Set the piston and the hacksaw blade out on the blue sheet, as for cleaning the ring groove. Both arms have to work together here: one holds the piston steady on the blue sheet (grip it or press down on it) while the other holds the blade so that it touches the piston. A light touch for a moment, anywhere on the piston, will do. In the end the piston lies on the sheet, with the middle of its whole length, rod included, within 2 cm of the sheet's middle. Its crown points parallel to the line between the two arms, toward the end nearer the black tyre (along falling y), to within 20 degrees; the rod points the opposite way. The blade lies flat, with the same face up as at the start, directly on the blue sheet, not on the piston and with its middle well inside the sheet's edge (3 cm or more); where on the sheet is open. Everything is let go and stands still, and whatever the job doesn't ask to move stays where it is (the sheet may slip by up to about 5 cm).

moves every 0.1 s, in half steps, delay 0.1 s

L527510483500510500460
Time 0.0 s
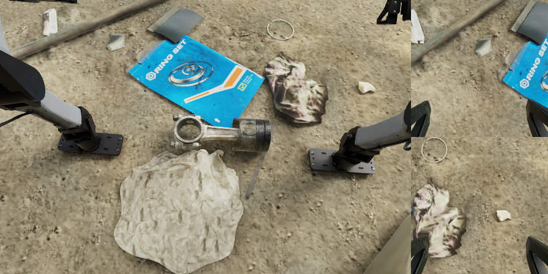C566 R622619382502587548600500495098 L402618399504587549600498495099

L555518468499522502460
L594528446499538502477
L616530433502548501495
L629536423502552501500
L631540421500552500500
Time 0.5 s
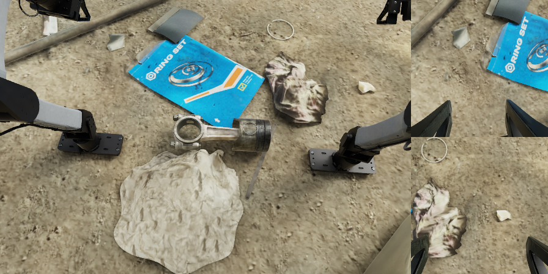C566 R622619382502587548600500495098 L422625387517588543594499466056

L629544423499548502500
L628546424499546502500
L627546426497544503500
L624546426497542503500
L624546426497542503500
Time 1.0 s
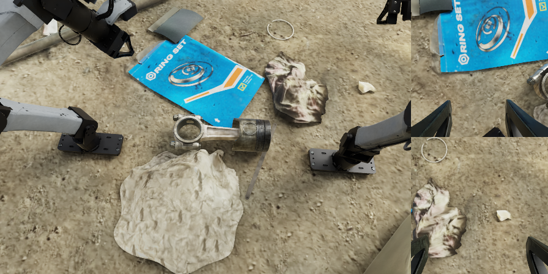C566 R622619382502587548600500495098 L452634369533589531570499429056

L625550425497542503500
L626552423498542506500
L626552423498544506500
L629552423498546506500
L628550422499550504500
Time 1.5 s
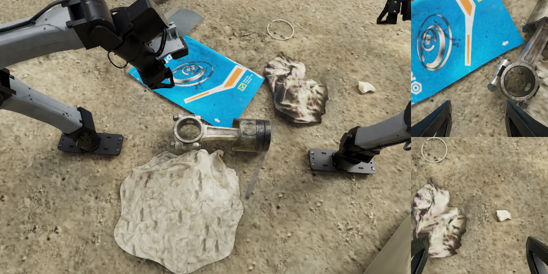C566 R622619382502587548600500495098 L480645353538591516540499409056

L633542418500554503500
L642530417501556498500
L631518424501554496500
L614514431500548497500
L585504448499538494500
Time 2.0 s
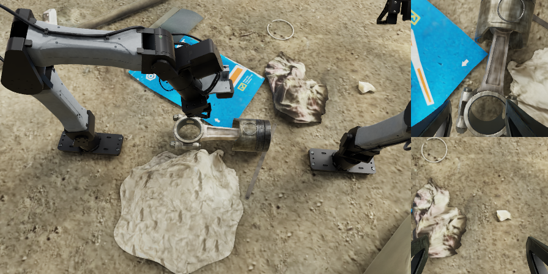C566 R622619382502587548600500495098 L505657338536593504508501400056

L570496460498530493500
L545488475498520493500
L531484482499514492500
L520484485498510493500
L519484487498506493500
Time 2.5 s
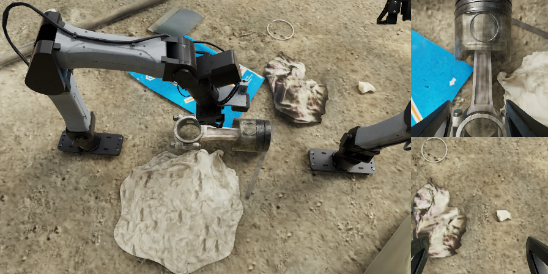C566 R622619382502587548600500495098 L511659334536593500497501400056

L519482487498506493500
L520484488498506493500
L516488490499504494500
L509494495
L504498498
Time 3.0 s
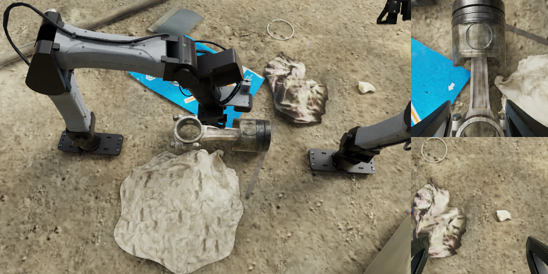C566 R622619382502587548600500495098 L513657333538592498495500400056

hold
hold
hold
L500518500499500510500
L501536498502500520500
L500566497502498533500
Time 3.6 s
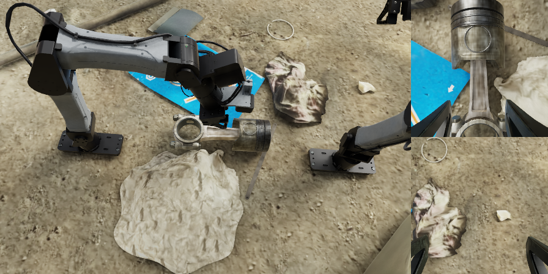C566 R622619382502587548600500495098 L514659333535594498495500400056

L498582499502498541500
L502584501503498537500
L505580504505498528500
L505568504506496518500
L503560505505496512500
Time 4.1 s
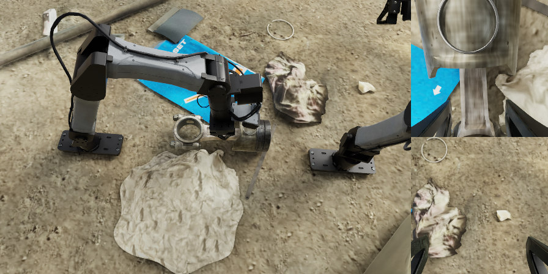C566 R622619382502587548600500495098 L515676331513599497493498400056

L506552505505496507500
L508550506505496504500
L498536506505496504500
L488524505503496505500
L482516506503496505500
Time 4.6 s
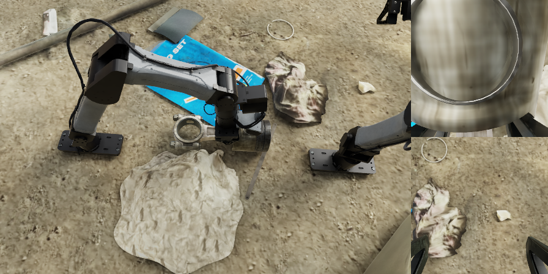C566 R622619382502587548600500495098 L519683331513599498493499400056

L481516505504496508500
L478518505504496508500
L478518505504496508500
L481516505504496508500
L489508504
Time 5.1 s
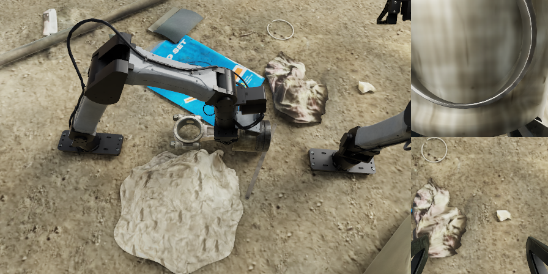C566 R622619382502587548600500495098 L518684332512599499494499400056

L493504502500498503460
L494504501500498503460
L496502499499500502467
L497502497499500502468
L497502497499500502468
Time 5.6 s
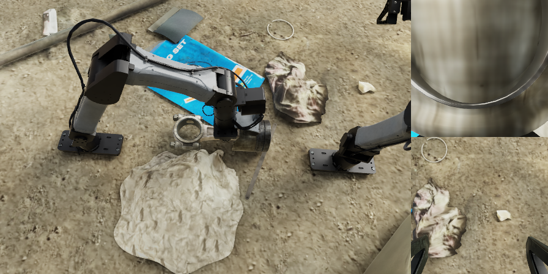C566 R622619382502587548600500495098 L517685332511599500495501400034

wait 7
L530446499499500479490
L562392500500500459490
L565356500502500457490
L572320500503500453490
L562306500504500464490
L554294501503500474490
L538300511505502481490
L500500500500500500490
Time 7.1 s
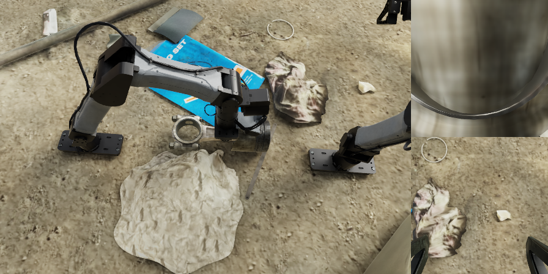C566 R622619382502587548600500495098 L516684332498600500497500400034

L500500500500500500490
L501502496
L511492496
L513492497
L513494497
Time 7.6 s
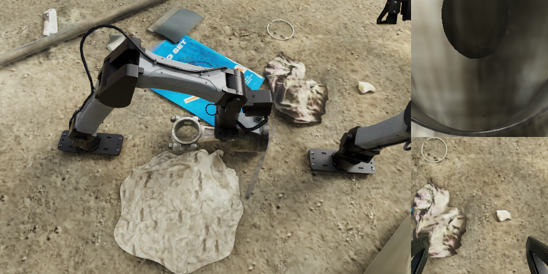C566 R622619382502587548600500495098 L515684332499600500497500400034

L513494497
L510494498501500498516
L507494498501500498516
L491494498501500496513
L480494502501502493500
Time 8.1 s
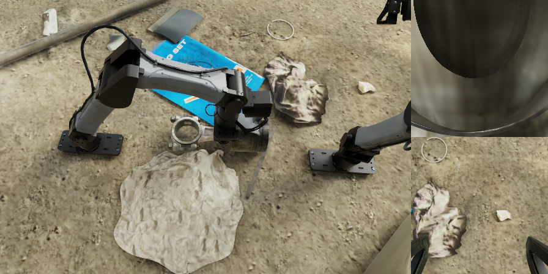C566 R622619382502587548600500495098 L515685331498600500498500400048

L459494502501504493500
L445490504501504493500
L446490505501504493500
L454488506501504493500
L474488507501504493500
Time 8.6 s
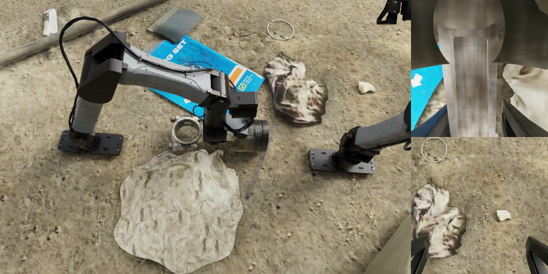C566 R622619382502587548600500495098 L506685331501600500498500400048

L488488505501504496500
L498488506501504496500
L499488507501504496500
L501488506501504493500
L501488506501504493500
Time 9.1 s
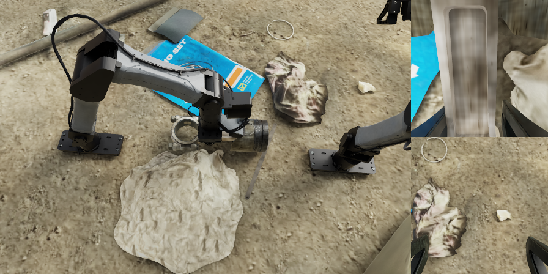C566 R622619382502587548600500495098 L504686331502600500497500400048

L499488507
L503488505
L506488502
L507488504
L506492502
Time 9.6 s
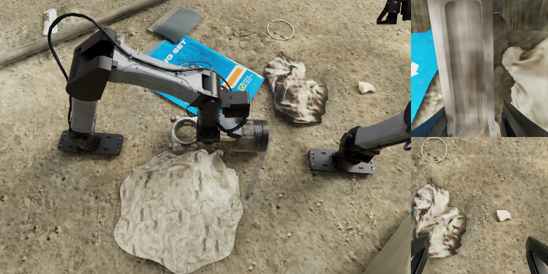C566 R622619382502587548600500495098 L504684331503600500495500400048

L503496503
L503498503
hold
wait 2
L501502508499498502500
L501506511
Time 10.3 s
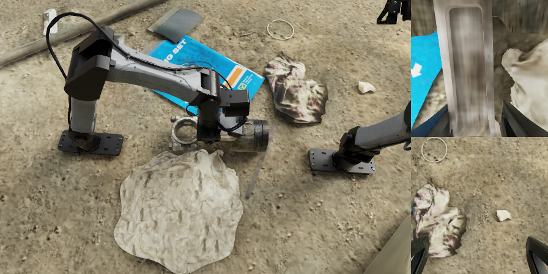C566 R622619382502587548600500495098 L504684332504600500496500400048

L501506508499498502460
L500506503499500502460
L502506501502500501468
L502506501502500501468
L502506501502500501468
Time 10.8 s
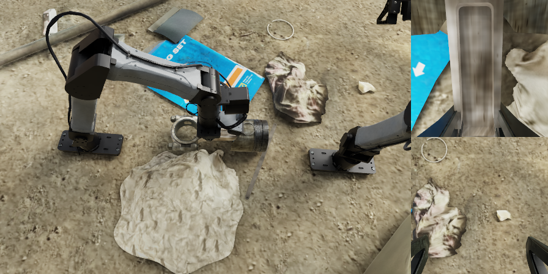C566 R622619382502587548600500495098 L504684332504600499496499400034

L502506501
L502506501
L522472502502500488490
L543438505502500476490
L546416504502500476490
L550394505504500477490
L551380514504506483490
L552370522505514488490
L550368547508530491490
L547370565509546489490
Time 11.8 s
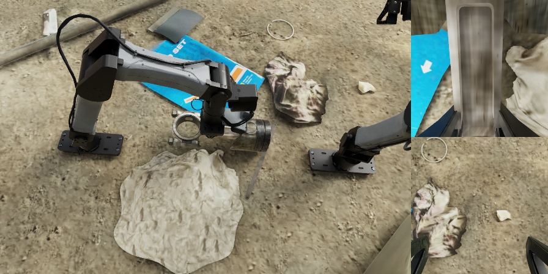C566 R622619382502587548600500495098 L505679334493600500491499400034

L536376588512558486490
L523382600514566486490
L510384613517564488490
L495384621520562488490
L485390618522552487490
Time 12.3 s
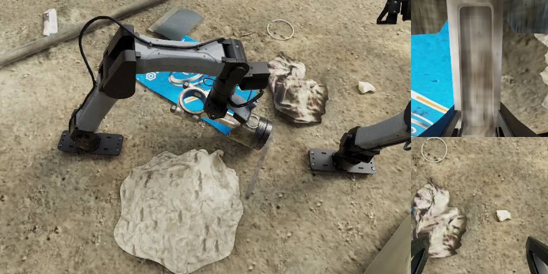C566 R622619382502587548600500495098 L507676350486599503456496410034

L500500500500500500490
L500500500500500500490
L500494484502490501490
L503490487503494500490
L505486488503494497490
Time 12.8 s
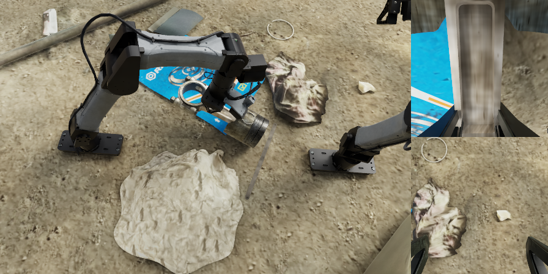C566 R622619382502587548600500495098 L506678352484599502454494411034

L506484487503496497490
L506484487503496497490
L507482488503496497490
L507482488503496497490
L509482489503496497490
L509482492
L511482496502500494490
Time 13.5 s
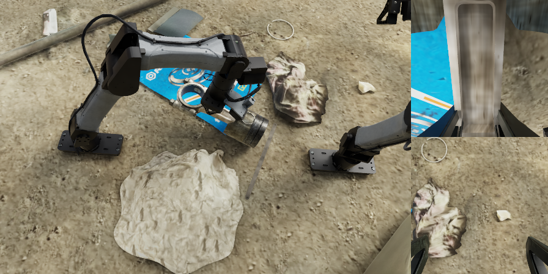C566 R622619382502587548600500495098 L505678351483598502457494410034

L511484499501502493490
L511486499501502493490
L511486499499502494490
L510486501499502494490
L510486501499502494490
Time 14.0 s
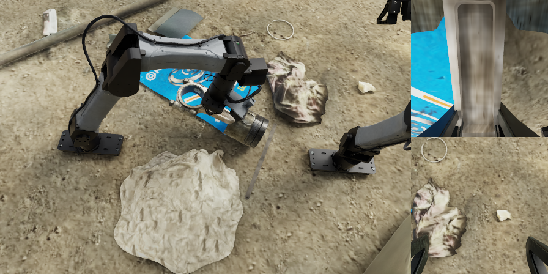C566 R622619382502587548600500495098 L505677351482598504457495410034

L510488501498502493490
L507488501498502493490
L497470513506506492490
L485452524514512493490
L490436546521522499490
L497424563526530503490
L515418591534534500490
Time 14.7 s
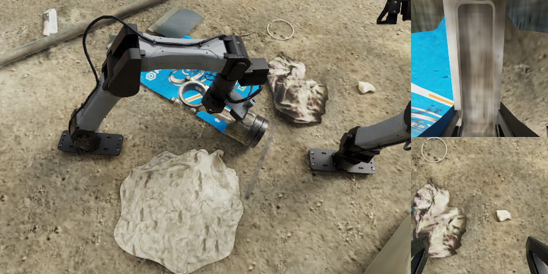C566 R622619382502587548600500495098 L507674354482598510448499415034

L530424611536536494490
L513430628541530495490
L493430643544522497490
L460432639540510505490
L433432634538504511490
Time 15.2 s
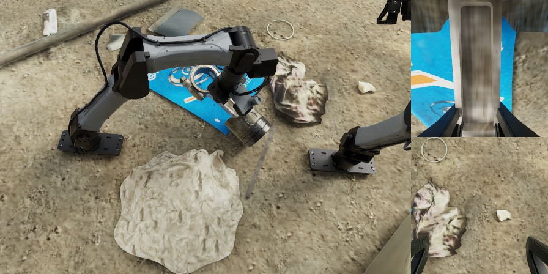C566 R622619382502587548600500495098 L512671361486597517431503428034

L411434629537498515490
L395434623536496519490
L384434611536494522490
L375430609538496526490
L390450598527496515490
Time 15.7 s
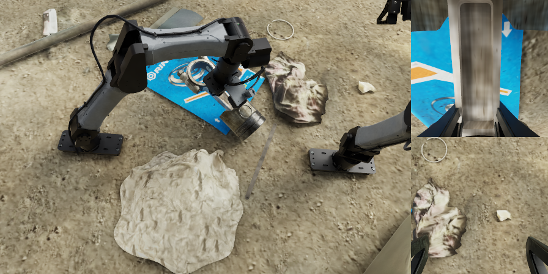C566 R622619382502587548600500495098 L507673367483597515431499428034

L411472585516498503490
L442500561500502487490
L461522543487502478490
L463544529475500477490
L466562516468500476490
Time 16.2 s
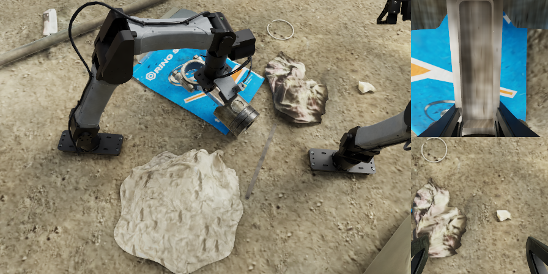C566 R622619382502587548600500495098 L503679371498600502428500430034

L464556512466498475490
L464548509466496475490
L466542506472494484490
L469534503478494492490
L472526500486494498490
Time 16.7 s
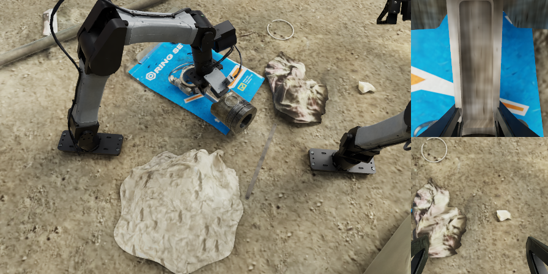C566 R622619382502587548600500495098 L502683373511599490428501431034

L472526500487494500490
L473526501487494500490
L473526501487494500490
L474526499490494502490
L473524501492494506490
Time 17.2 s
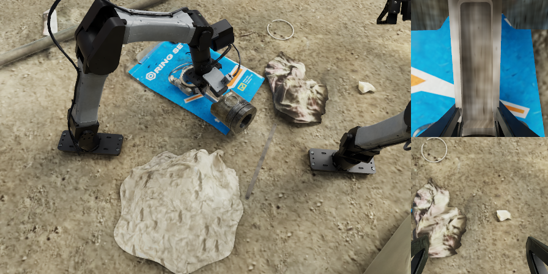C566 R622619382502587548600500495098 L502683373515598487428502431034

L474524499495494509490
L476524501497494510490
L476524501498494512490
L476522501498494514490
L477522502500494513490
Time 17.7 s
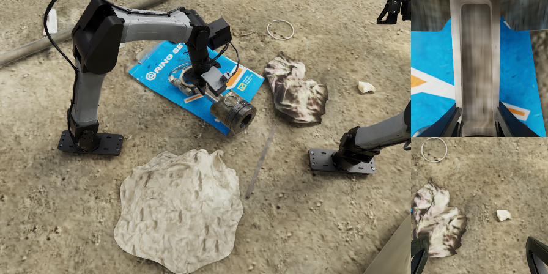C566 R622619382502587548600500495098 L502683372518597485428503431034

L482522503500494513490
L482522503500494513490
L482522503501494511490
L483520502499496510490
L482520503498496512490
L483520502498496512490
L483520502499496510490
L482520503499496510490
L483520502499496510490
L483520502499496510490
L486510501498498506518
L489500501494500501518
L499500489494502501515
L520500470499508502500
L534504456500510503500
L545506446500510503500
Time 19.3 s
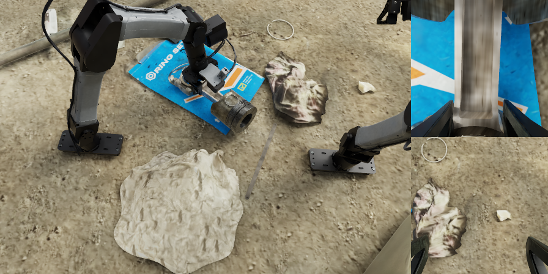C566 R622619382502587548600500495098 L500683374519597483432500427050

L551506441499512502500
L556506442498512499500
L546510455497512500500
L536514463499512502500
L531512469500514500500
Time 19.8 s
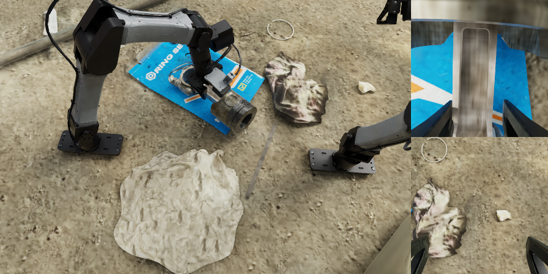C566 R622619382502587548600500495098 L504682369518597483433499426050

L531510469500514500500
L531510469500516500500
L531510469500516500500
L522510474500514500500
L512506486498508499500
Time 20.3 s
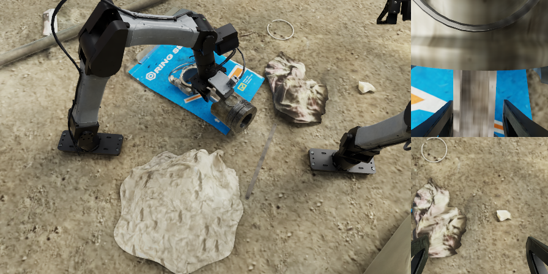C566 R622619382502587548600500495098 L507683366517597482430499429050

L505502497
hold
hold
hold
L515496492500502500500
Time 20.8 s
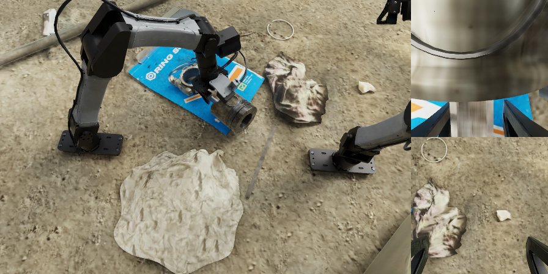C566 R622619382502587548600500495098 L507684365517597481428499430050

L530494483
L526496485
L512500489
hold
hold
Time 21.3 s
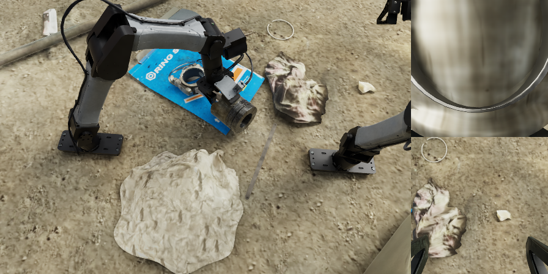C566 R622619382502587548600500495098 L511683363517597481426500432050

hold
hold
L499500502502496501460
L499500502502498501460
L499500502502498501468
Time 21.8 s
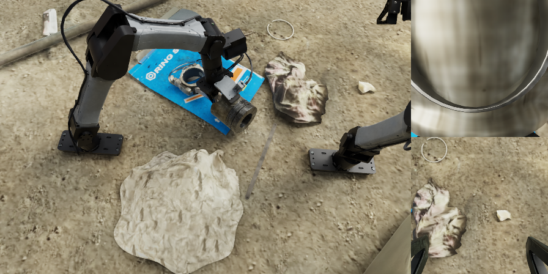C566 R622619382502587548600500495098 L511683363517597481427499431034

L499500502502498501468
L500500503502498501468
hold
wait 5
L505482509507500498490
L510464519512498495490
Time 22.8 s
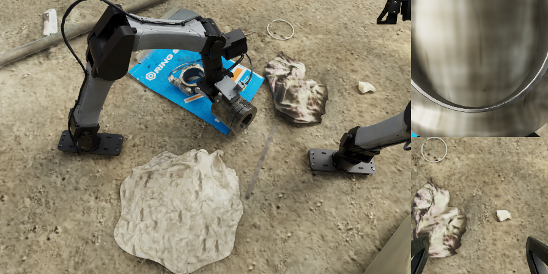C566 R622619382502587548600500495098 L511683363516597482428499431034

L514448530519498493490
L518434541525496489490
L515420560529490487490
L513408578531484484490
L506400599534476484490
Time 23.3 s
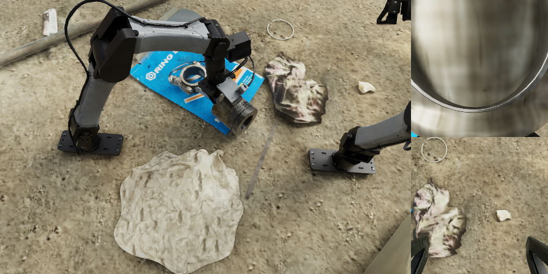C566 R622619382502587548600500495098 L512682362511598486428499430034

L498392618538468482490
R472508493497502500460 L492392634539462481490
R445514485492504501460 L486392648538458480490
R410524474489510501460 L482392659538452477490
R394524464487518500467 L482390665536450475490
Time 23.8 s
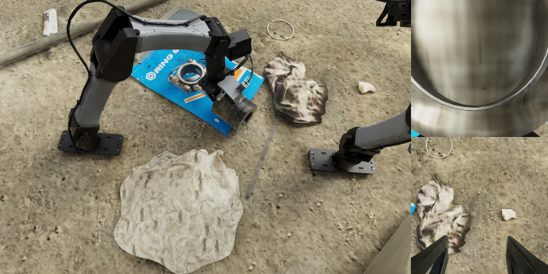C566 R613621382500590544600500500046 L509682368509599489437497423034

R391526456487526500480 L481388666537448474490
R395528457487532500495 L482388665537448474490
R401532457487536500500 L482386662537450471490
R500500500500500500500 L500500500500500500490
R500500500500500500500 L500500500500500500490
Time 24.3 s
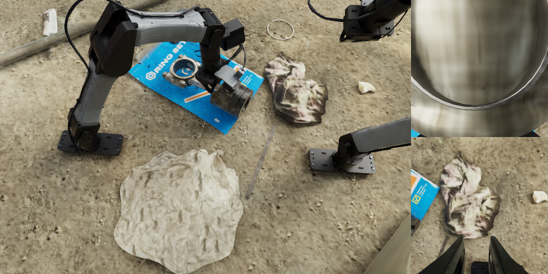C566 R590626374501594535600501495026 L507682374510599489449496414034

R501496498501492498500 L499496510506502499490
R479496491503492500500 L498496512
R494496495 L499496510
R497496495 L499496510
R499496494 L499494510
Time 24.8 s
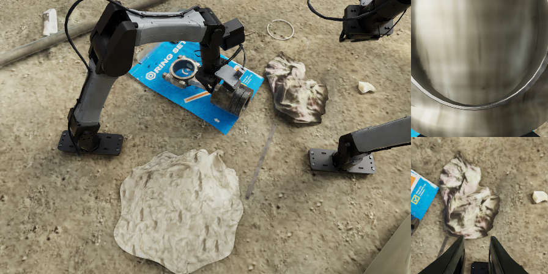C566 R591626375501594535600500498026 L507682374510599490448497414034

R499496494 L499494510
R501496496 L499496510
R501496496 L499496510
L501496508
L501496508
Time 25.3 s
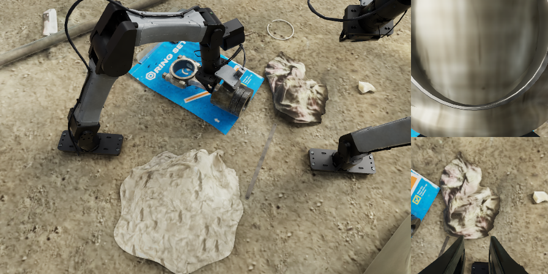C566 R591625374501593536600500498026 L507682374510599490448497414034

L501496508
L501496508
L501496508
L503478521508500491490
L507460535510496482490
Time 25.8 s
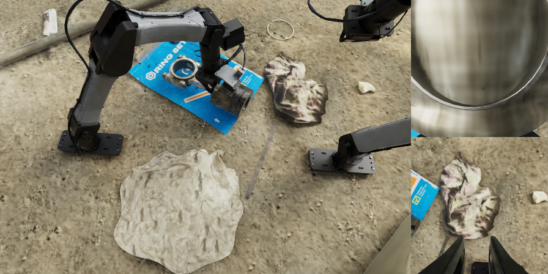C566 R591626374501593536600500497026 L507682374510599490447497415034

L511444546513494475490
L515428557517492467490
L512416573521484465490
L512404588525476464490
R478512489494504501500 L508400603528468466490
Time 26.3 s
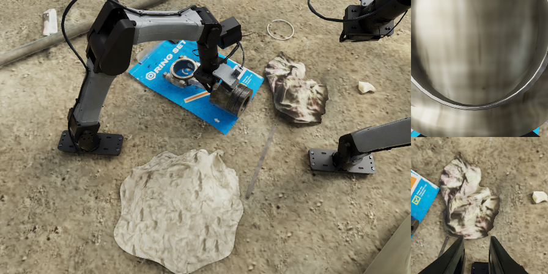C566 R591626374501593536600500497026 L507683375514598487445497416034

R457522477490508499500 L504396618533460467490
R431536464486516501500 L496394632536452470490
R417544462483526502500 L489394644537446474490
R412554455482532500500 L480392650538440477490
R412558453482538500500 L474390650537440481490
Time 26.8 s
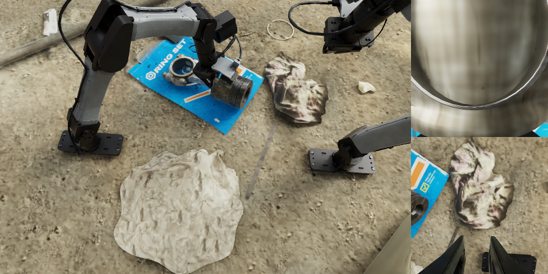C566 R576631365502596528600499496026 L507683383520598491456501410034

R421556442482538500500 L470390642534440481490
R426556436483538502500 L474388634534446481490
R432556425485536503500 L480386627534452481490
R433558418485534503500 L483386624534454481490
R437562413483534504500 L488386618534458481490
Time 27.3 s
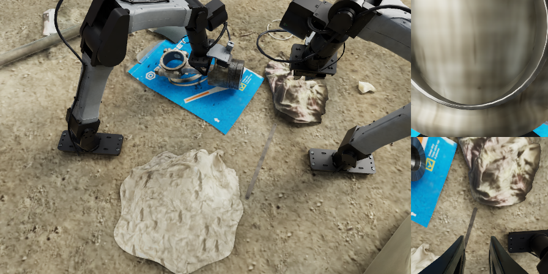C566 R561642350506598518598497483026 L500683395518598498478503402035

R437566413483532504500 L491386614532460480490
R447570414483530504500 L497386588529468480490
R454572415483528504500 L501388568524474481490
R464574418482526503500 L506392534514482480490
R471576419482524503500 L510396503503486481490
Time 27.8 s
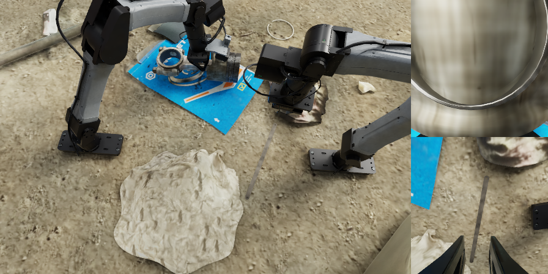C566 R550656331503600509595500470026 L499683399517599499486502401034

R478578420483522502500 L512402489498490480490
R481576419482520500500 L516406477494492479490
R485564430484518500500 L509434489500492487490
R489554441486516498500 L500458500505490497490
R494536464490512497500 L492482491502490494490
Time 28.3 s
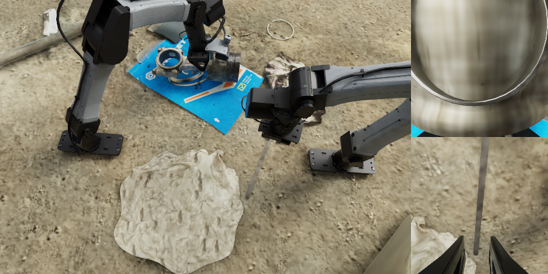C566 R547668318501600502593500464026 L499682398516599499488501401034

R497522482493510496500 L483506480499492492490
R495514493494506498500 L478506476496492486490
R494512495 L477506478493492484490
R494510495 L480504481491494490490
R495510496 L483502480491496495490
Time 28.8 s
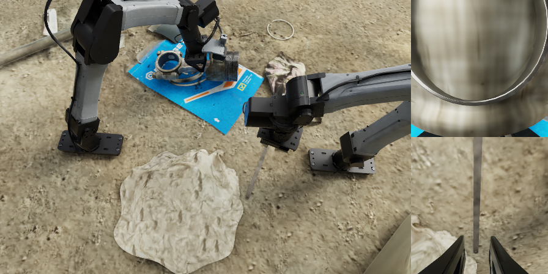C566 R546670316501600500592499461026 L498683398525597500490503401034

R497508497 L485500480493496499490
R498504499 L484500479493496499490
L484500479493496499490
L485502480492496501490
L484500482492496501490
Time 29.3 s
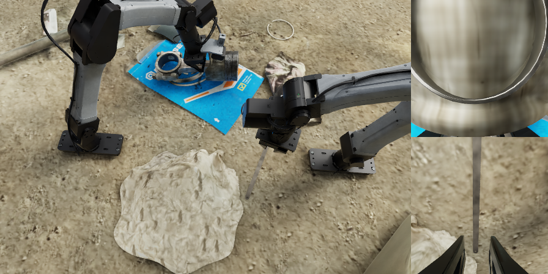C566 R546671315502600498592498460026 L498683398527596501490504401034

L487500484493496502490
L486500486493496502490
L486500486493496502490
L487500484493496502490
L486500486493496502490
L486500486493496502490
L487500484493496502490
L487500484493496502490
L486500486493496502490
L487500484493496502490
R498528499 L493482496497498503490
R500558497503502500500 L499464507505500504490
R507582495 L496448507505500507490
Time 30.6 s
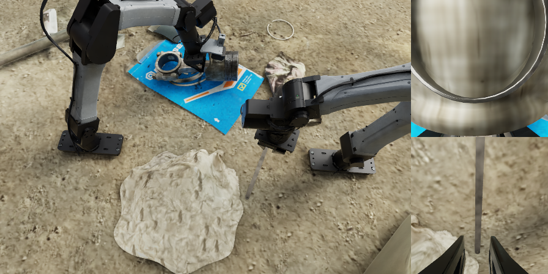C566 R545675315500600498592499460026 L498683398526596501490504401034

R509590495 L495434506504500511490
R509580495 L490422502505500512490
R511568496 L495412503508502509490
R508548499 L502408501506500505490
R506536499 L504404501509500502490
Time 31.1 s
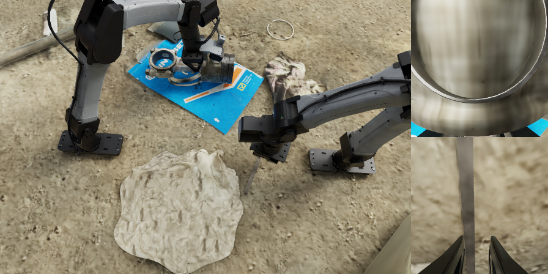C566 R546692315501600498591498459026 L492682396511599496492497400034

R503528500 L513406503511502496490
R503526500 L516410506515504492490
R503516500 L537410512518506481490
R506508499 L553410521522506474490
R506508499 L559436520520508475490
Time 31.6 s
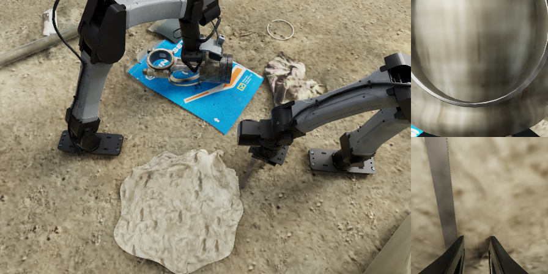C566 R546695315501600498591498459026 L491681396507600494492495400034

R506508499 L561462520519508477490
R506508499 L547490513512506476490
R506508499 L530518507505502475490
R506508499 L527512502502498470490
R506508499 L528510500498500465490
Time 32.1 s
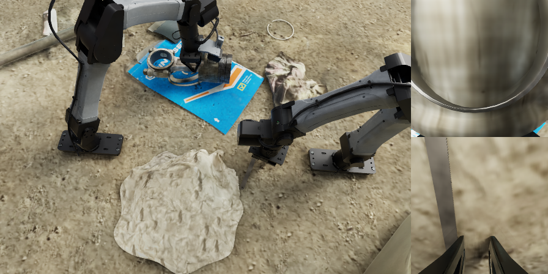C566 R546695315501600498591498459026 L491682397512599499489500401034

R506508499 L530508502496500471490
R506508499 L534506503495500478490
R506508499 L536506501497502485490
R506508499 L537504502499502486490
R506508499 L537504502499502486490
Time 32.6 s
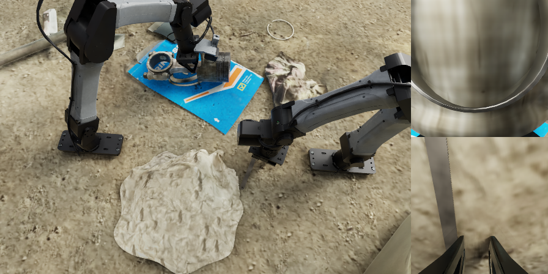C566 R546695315501600498591498459026 L490683397518598498490500401034

R506508499 L537504502499502486490
R506508499 L537504502499502486490
R506508499 L537504502499502486490
R506508499 L537504502499502486490
R506508499 L537504502499502486490
R506508499 L537504502499502486490
R506508499 L537504502499502486490
R506508499 L537504502499502486490
R506486499 L534480510504502485490
R506462499 L532456518512502486490
R494448511504500501508 L546436523514504480490
R472436524504500508508 L562416528519504474490
R454452537504502514500 L583398528521504468490
R455474548504502511500 L603380529524504465490
R469500537504500508500 L617370525524502462490
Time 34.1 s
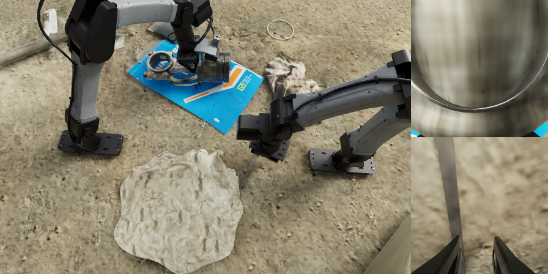C566 R545690318503600498590496456033 L491682397515599499489500401034

R478520523503496505500 L630362522523500457490
R487524513503496503500 L623364524523500451490
R499526510 L619366526522502445490
R505526509 L608372527519502449490
R505524509 L596378528521500453490
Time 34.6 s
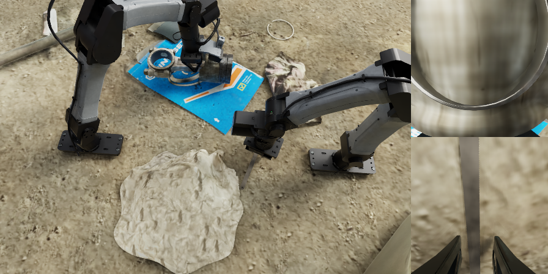C566 R542695319501600499590498456033 L492682397509600500490501401034

R505516509 L573414522515500466490
R505510509 L549450513509498479490
R506510508 L535480505501498480490
R508510509 L519512495495498481490
R506512508 L516512493495500472490
R508512509 L515510494493500468490
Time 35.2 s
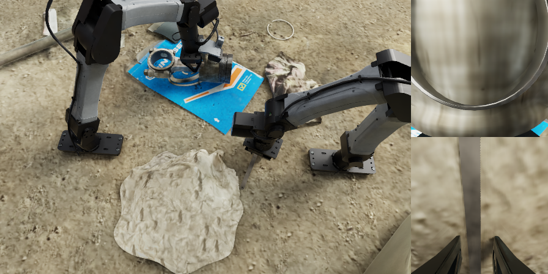C566 R542695319501600499590499456033 L491682397514599500490501400034

R508510509 L519508495494502476490
R508510509 L522506495494502485490
R508510509 L524506494496502489490
R508512509 L524504494496502489490
R508510509 L524504494496502489490
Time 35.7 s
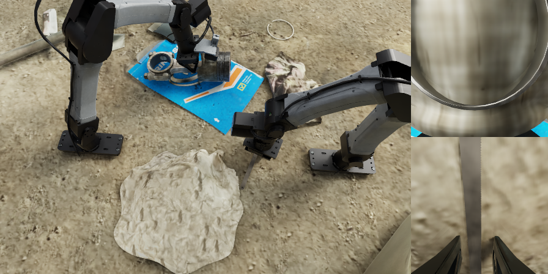C566 R542695320501600499590499456033 L491683397520598499491501400034

R508510509 L525504495498502490490
R508512509 L524504494498502490490
R508510509 L524504494498502490490
R508510509 L524504494498502490490
R508510509 L524504494498502490490
R508510509 L525504495498502490490
R508510509 L525504495498502490490
R508510509 L525504495498502490490
R508510509503498497495 L525504495498502490490
R508510509503498497495 L525504495498502490490
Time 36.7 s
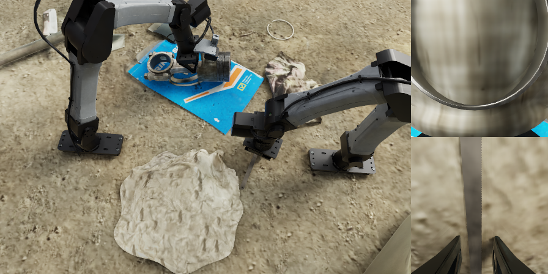C566 R541695320500600499590499456031 L491683397520598499491501400034

R509510508503498497494 L525504495498502490490
R511510506501498496494 L525504495498502490490
R512510507501498496494 L525504495498502490490
R511510506501498496494 L524504494498502490490
R511510506501498496494 L524504494498502490490
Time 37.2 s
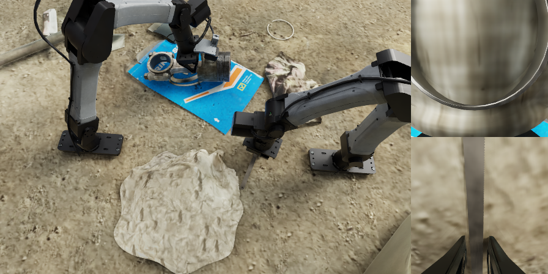C566 R541695320500600499590500457021 L491683397521598499491501400034

R511510506504498495494 L525504495498502490490
R509510508504498495494 L525504495496502492490
R509510508504498495494 L525504495496502492490
R509510508502498494494 L525504495498502490490
R509510508504498495495 L525504495496502492490
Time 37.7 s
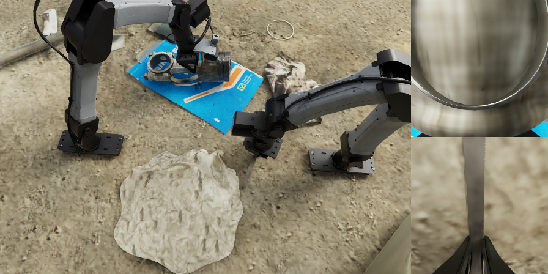C566 R542695320500600498590500457012 L491683397521598499491501400034

R509510508504498495495 L522504495496502492490
R509510508504500495495 L522504495496502492490
R509510508504500495507 L522504495496502492490
R509510508 L522504495496502492490
R509496508 L522504495496502492490
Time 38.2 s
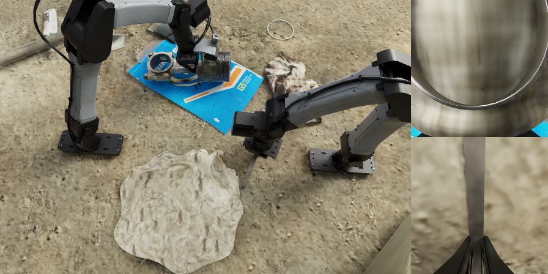C566 R542695320500600498590500457012 L491683397521598499491501400034

R509480508 L522504495496502492490
R506460508 L522504495496502492490
R501440508 L522504495496502492490
R481424510504500508500 L522504495496502492490
R470416511503500515500 L522504495496502492490
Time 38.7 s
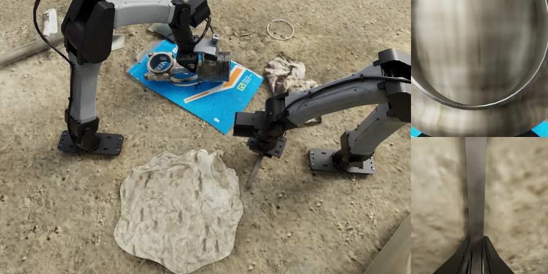C566 R546692319508600498590492457012 L491683397521598499491501400034

R471434510503500515500 L522504495496502492490
R475454508504498514500 L522504495496502492490
R481466507504498511500 L522504495496502492490
R482468506502498510500 L522504495496502492490
R482468506502498510500 L522504495496502492490
R481468507502498510500 L522504495496502492490
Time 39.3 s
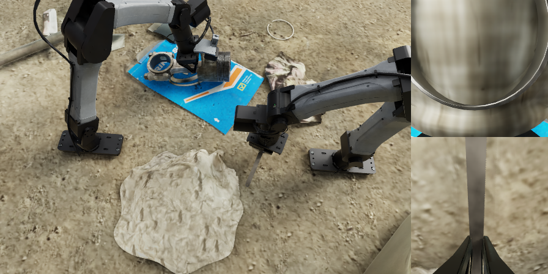C566 R544687320505600498590495457012 L491683397521598499491501400034

R484474507502498510500 L522504495496502492490
R491486505 L522504495496502492490
R497494503 L522504495496502492490
L522504495496502492490
L522504495496502492490
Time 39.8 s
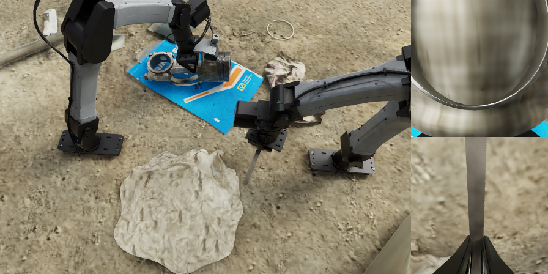C566 R542684321501600499591499458012 L491683397521598499491501400034

L522504495496502492490
L522504495496502492490
R501476508500490500500 L532476506503502487490
R502452517500480500500 L541450516511504483490
R497428531500464503500 L560428521515506476490
R494418542501450506500 L579406527518506468490
R495430550501438506500 L607388524519506464490
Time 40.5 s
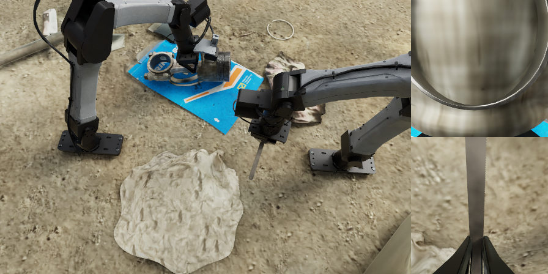C566 R543673325503600499595497469012 L491683397521598499491501400034

R496446554500432503500 L633368522522506458490
R499462554502428501500 L649358518523506454490
R501470552500424500500 L667348512522504448490
R501478552500424497500 L657350511519506443490
R499482551500424497500 L641354508519506440490
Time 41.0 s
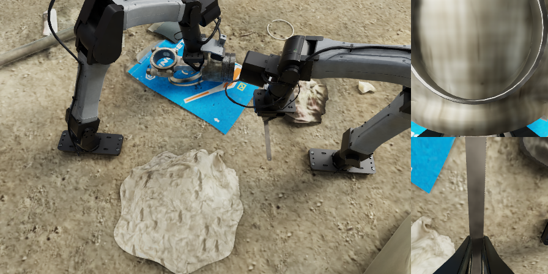C566 R544661337499600501600501507012 L497682399515599503490504401034

R497488550498426496500 L601360504515504450490
R500490547498428496500 L571368502514502462490
R498496537498440496500 L539408496508500478490
R497500529497450495500 L509446492501498496490
R496508515497468495500 L493480484495498496490
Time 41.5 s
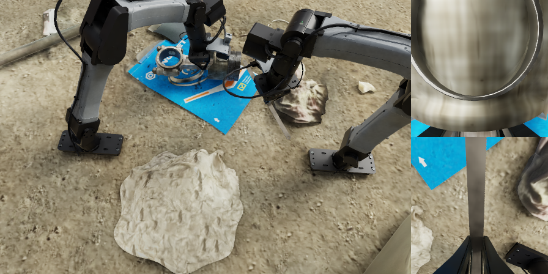C566 R544656347499600501590501544012 L499682400517598504491505401034

R495514506497480495500 L478512476488498495490
R494516501497490495500 L475514471488500490490
R496516499495494496500 L476512472487502484490
R496516499495496496500 L479510472488502493490
R496516499495498496500 L482508472489504501490
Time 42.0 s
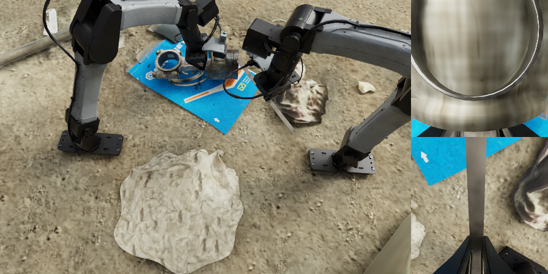C566 R544656348500600501586500551012 L498683400527596503494504400034

R496512499 L485506472491506505490
R496508499 L485506472492506506490
R497502497 L485506472492506506490
L485506472492506506490
L486506476493506505490
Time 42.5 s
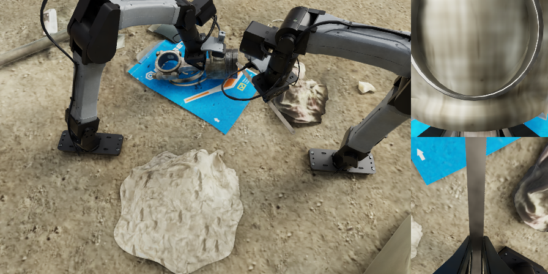C566 R544658348501600500586499552012 L498683400528596503494505400034

L488506477493506505490
L488506477493506505490
L489504478493506505490
L489504478493506505490
L489504478493506505490
L489504478493504505490
L489504478493506505490
L489504478493506505490
L489504478493506505490
L489504478493506505490
L499486486496504505490
L507466495500502503490
L508450491501502506490
L507436485498504509490
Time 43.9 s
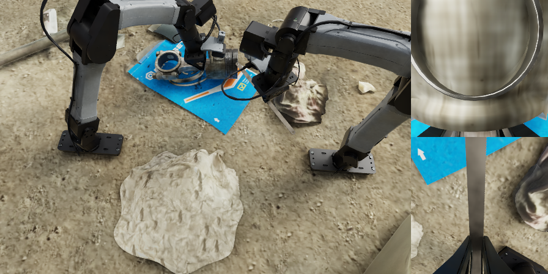C566 R544658348501600500586499552012 L497682399526597502494503400034

L509424476499504507490
L517416473502504504490
L524410471500504500490
L530404470501504498490
L538408480506508492490
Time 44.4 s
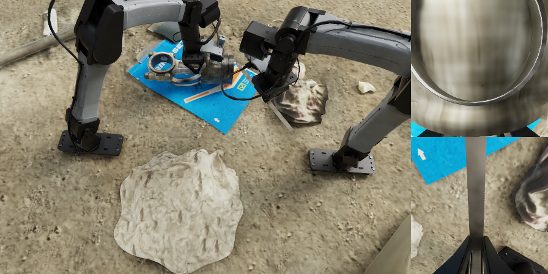C566 R544658348501600500586499552012 L492681393508600494497494400034

L541410488510512485490
L556412505516512474490
L567412519523512470490
L568440525523512472490
L568466531523510475490
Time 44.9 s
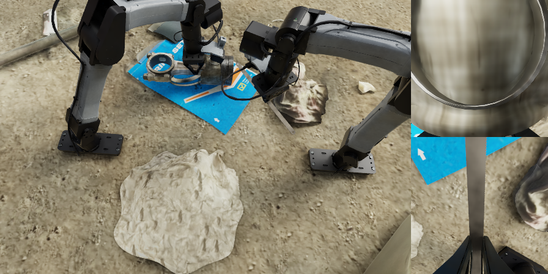C566 R544658348501600500586499552012 L492680393506600494496495400034

L553494524516508474490
L541520513507504472490
L536514509504502467490
L538512511499502463490
L542512509497502469490
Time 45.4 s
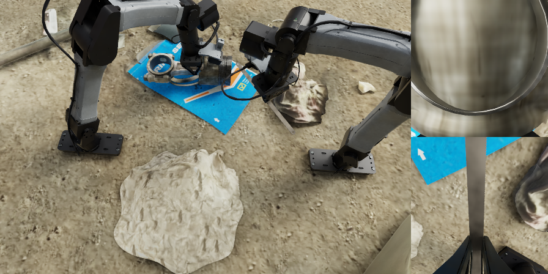C566 R544658348501600500586499552012 L491682394513599499492500400034

L545510509496502476490
L545508509498502480490
L546508510500500482490
L548508508500500482490
L546508510498500483490
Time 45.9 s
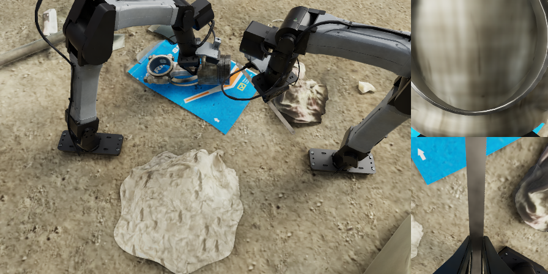C566 R544658348501600500586499552012 L491682394517599498492500400034

L546506510498500483490
L546506510500500482490
L546508510500500482490
L546508510498500483490
L546506510498500483490
L546506510498500483490
L546506510498500483490
L500500500500500500490
hold
L503500503
L504500501
L519480511506500492490
L533458520512500486490
L545438530517500480490
L559418539520500473490
L579400545526500469490
L600382552529500465490
L614370556531500463490
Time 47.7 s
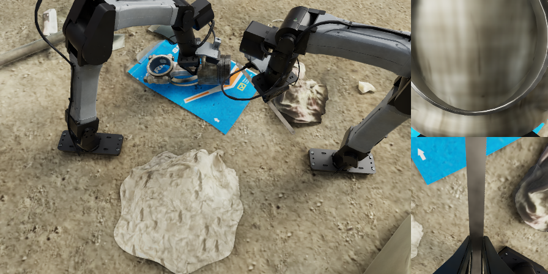C566 R544658348501600500586499552012 L491682394513599499490500400034

L629358558531500456490
L626360558530498452490
L622362557529498446490
L611370554528496445490
L604376547525496448490
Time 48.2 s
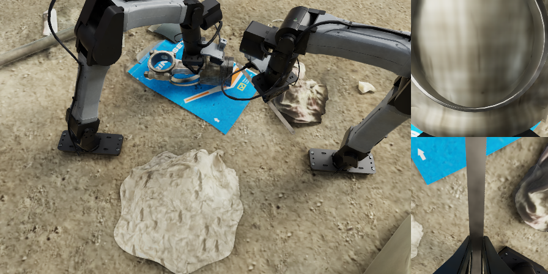C566 R544658348501600500586499552012 L493681394508600499489500401034

L577414538518496463490
L552452528509496476490
L533484523502496476490
L514516517495496478490
L513516513496498471490
L514514514496498468490
L518512513496498476490
L521510512497498485490
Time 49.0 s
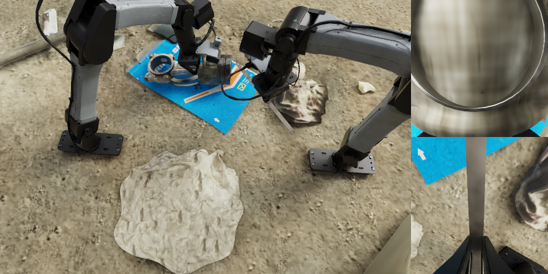C566 R544658348501600500586499552012 L491682394520598497489499401034

L523510514499496489490
L524508512501496490490
L524508512501496490490
L524508512501496490490
L524508512499496492490
L524508512499496492490
L524508512501496490490
L522508511499496492490
L522508511499496492490
L522508511499496492490
L521508512499496492490
L514500509501500498490
L505492504502504504490
L506490508503510505490
L508488512503514505490
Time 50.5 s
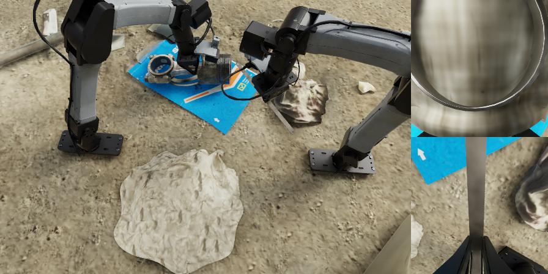C566 R544658348501600500586499552012 L491682395521598496488498401034

L510488516505518504490
L512490517504520501490
L512494517504518495490
L510500516503516490490
L510500513502510491490
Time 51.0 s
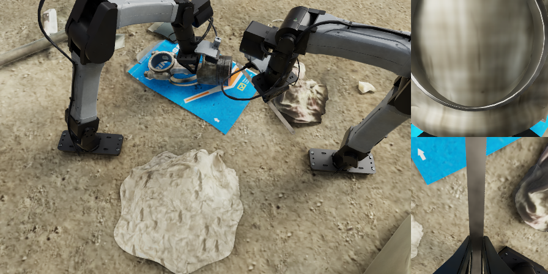C566 R544658348501600500586499552012 L491682395519598495480499402034

L508500509499506494490
L508500509
L509500510
L509500510
L509500510
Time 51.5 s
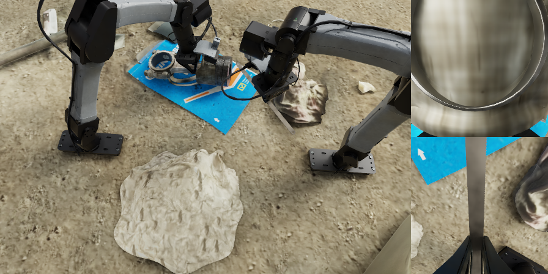C566 R544658348501600500586499552012 L491682395520598494478499403034

L508498509
L509498508
L509498508
L509498508
L509498508
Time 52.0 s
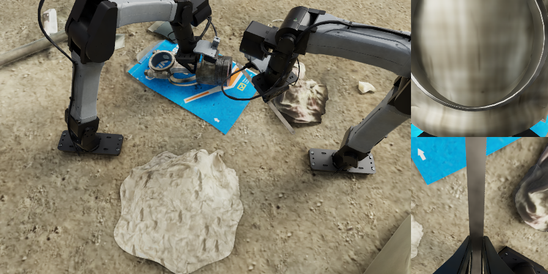C566 R544658348501600500586499552012 L491682396520598493477498403034

L508498506
L508498506
L508498506
L508498506
L508498506
L508498506
L508498506
L508498506
L508498506
R472502487500510500500 L508498506
R444502474500522500500 L508498506
R423508486500528500500 L508498506
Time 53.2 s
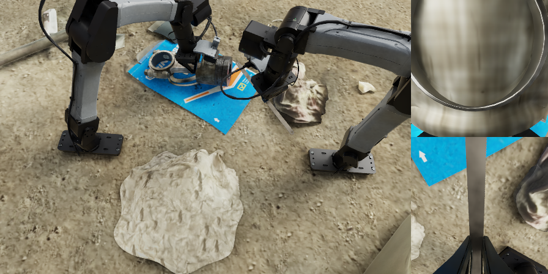C566 R540657347500600500587500548012 L491682396520598493477497403034

R419514503500530497500 L508498506
R444522524500522497500 L508498506
R467528530500512497500 L508498506
R488532521 L508498506
R493534515 L508498506
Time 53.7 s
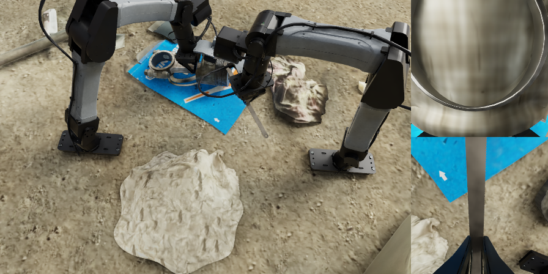C566 R529661348502600499592499538012 L491682396520598493477497403034

R499540510 L508498506
R510552503 L508498506
R516554503498502493500 L508498506
R514552502498502493500 L508498506
R514540502498502493500 L508498506
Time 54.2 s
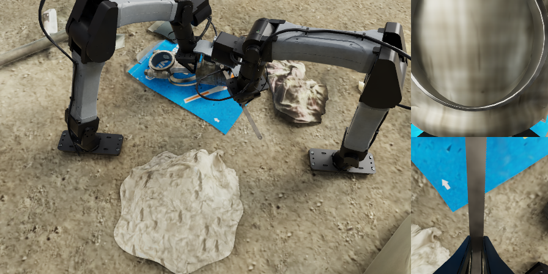C566 R527667349499600500592501538012 L491682396520598493477497403034

R516530503498502493500 L508498506
R517526501498502493500 L508498506
R517526501498502493500 L508498506
R517524501496502492500 L508498506
R517522501496502492500 L508498506
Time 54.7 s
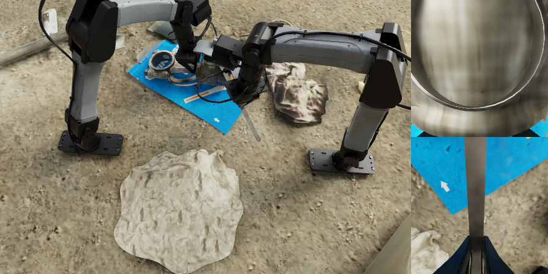C566 R527669349499600500592501538012 L491682396520598493477497403034

R514518502498502493500 L508498506
R512514502 L508498506
R506508502 L508498506
R503504503 L508498506
L508498506
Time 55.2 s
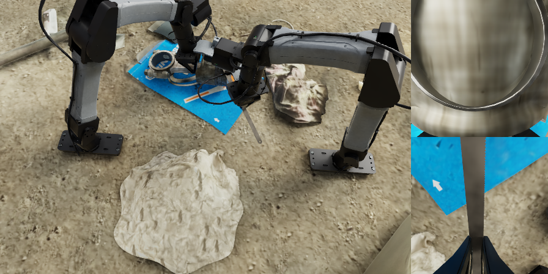C566 R529671349501600499593499538012 L491682396520598493477497403034

L508498506
L508498506
L508498506
R510494472500490500500 L504500501
R522488443500482500500 L500500497501500498490
R504492451502458501500
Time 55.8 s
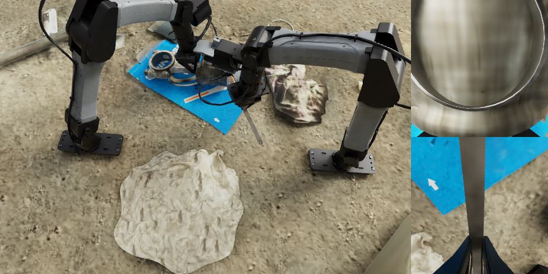C566 R532673348506600498592496538012 L491682396520598493477497403034

R472488474502436510500
R444496511503418513500 L497500497501500498534
R427508535502408510500 L493500499501500498534
R412518549502402510500 L483498499500500500526
R410518558502400510500 L466496487495500506500
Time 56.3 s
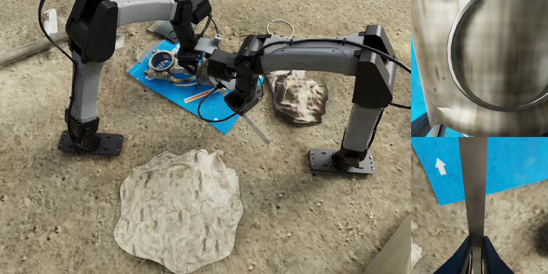C566 R525678348507600498568497573012 L493682398525597495477501403066

R415512562501402511500 L459472490496500507500
R418510561501404511500 L455446488496500507500
R436516543502422510500 L458404494
R454524527504442508500 L472364505
R470524511504462508500 L465346507509496495500
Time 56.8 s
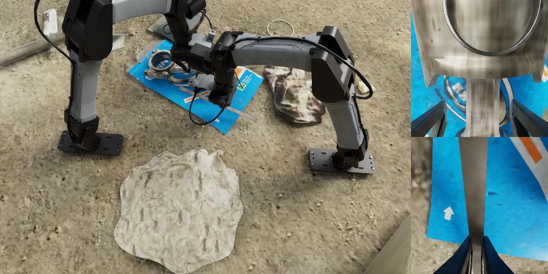C566 R514687358506600498527500596012 L487673398521597490477495403066

R474524507502476510500 L451350503508490494500
R483520502502486507500 L415372489505474491500
R493522496500490503500 L392390483503460487500
R493516496499492502500 L372410466499450486500
R494510495499492502500 L367430454493444489500
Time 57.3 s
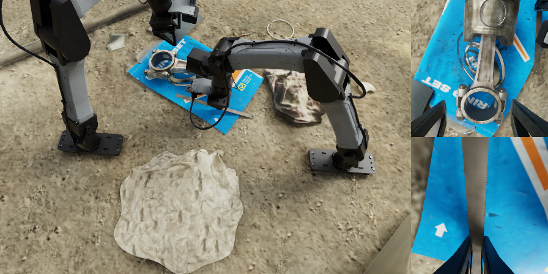C566 R512690360502600500520500598012 L472646401533594502494504400066

R494508495499492502500 L386456452491450492500
R494508495499492502500 L407472456489458494500
R493506496499492502500 L444494461487474500500
R493506496499494502500 L468508466486486504500
R493504496499494502514 L484518469486492507500
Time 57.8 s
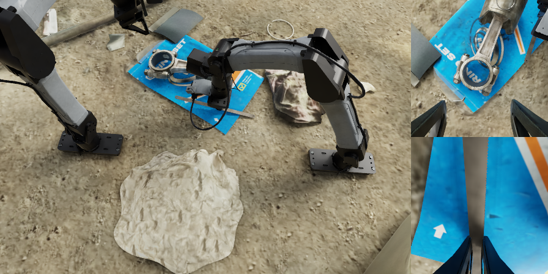C566 R512691360502600500519500598012 L457636398539591511518504402066

R493502496499496502514 L483518470486494507500
R495498496499498502508 L485518472489494507500
R494492498 L485518472489496507500
R494492498 L487512478493496505500
R494492498 L492502488
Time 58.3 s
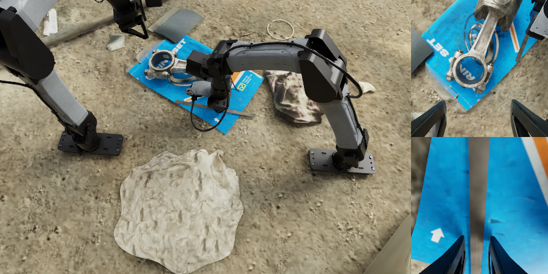C566 R512693360503600500517500599025 L456638395537592507519500402066

R494462498 L495500493
R496430499 L497502497
R500396497504500508500 L496504499
R503374497506500515500
R528350485508500525500
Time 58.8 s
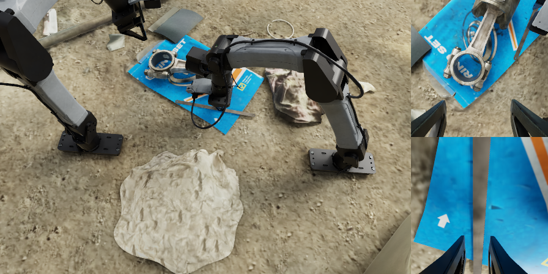C566 R514685359507600498517501599025 L455638394537593507521500402066

R545332477511500537500
R572334466509500539500
R588352464506500536500
R578386469504500529500
R566412471502500523500
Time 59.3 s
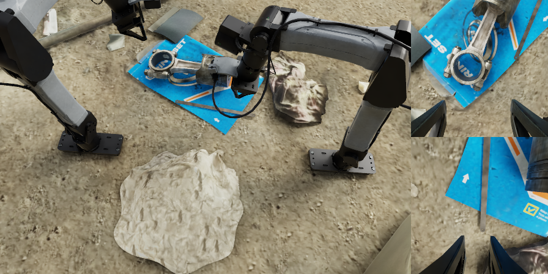C566 R527655353483598505517498598025 L455639394536593507521500402066

R542450481498500512500
R524476486
R514492493
R514494493
R512494495
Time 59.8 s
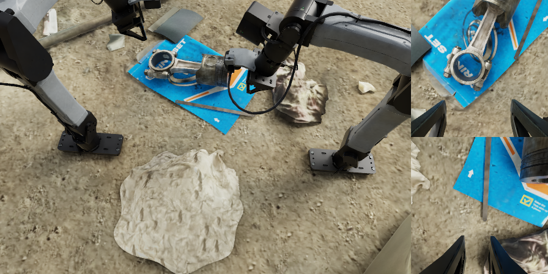C566 R530650351478597505517499599025 L455638394536593507521500402066

R514494496
R511492496
R507490498
R504492498
R501496498
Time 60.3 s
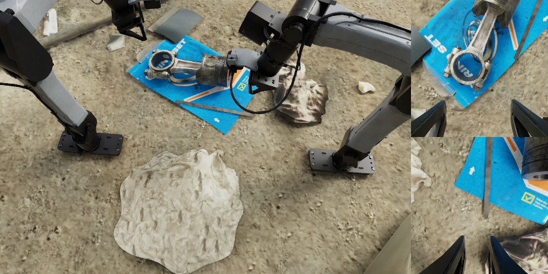C566 R532649351478597504517500599025 L455638394536593507521500402066

hold
hold
hold
hold
hold
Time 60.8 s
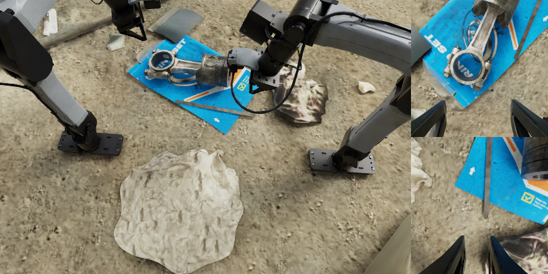C566 R532649351478597504517500599025 L455638394536593507520500402066

hold
hold
hold
hold
hold
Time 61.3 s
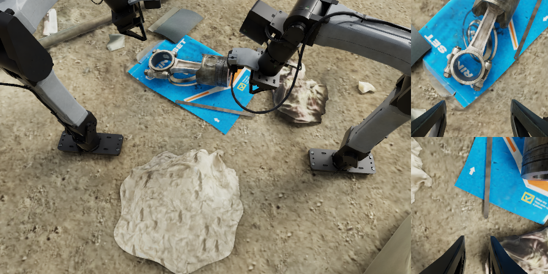C566 R532649351478597504517500599025 L455638394536593507520500402066

hold
hold
hold
hold
hold
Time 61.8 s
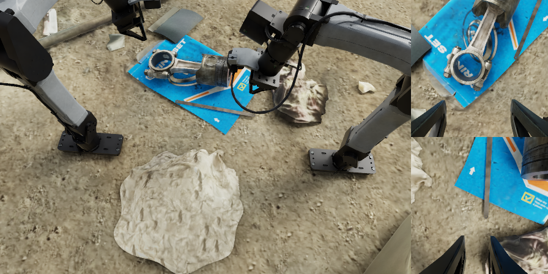C566 R532649351478597504517500599025 L455638394536593507520500402066

done
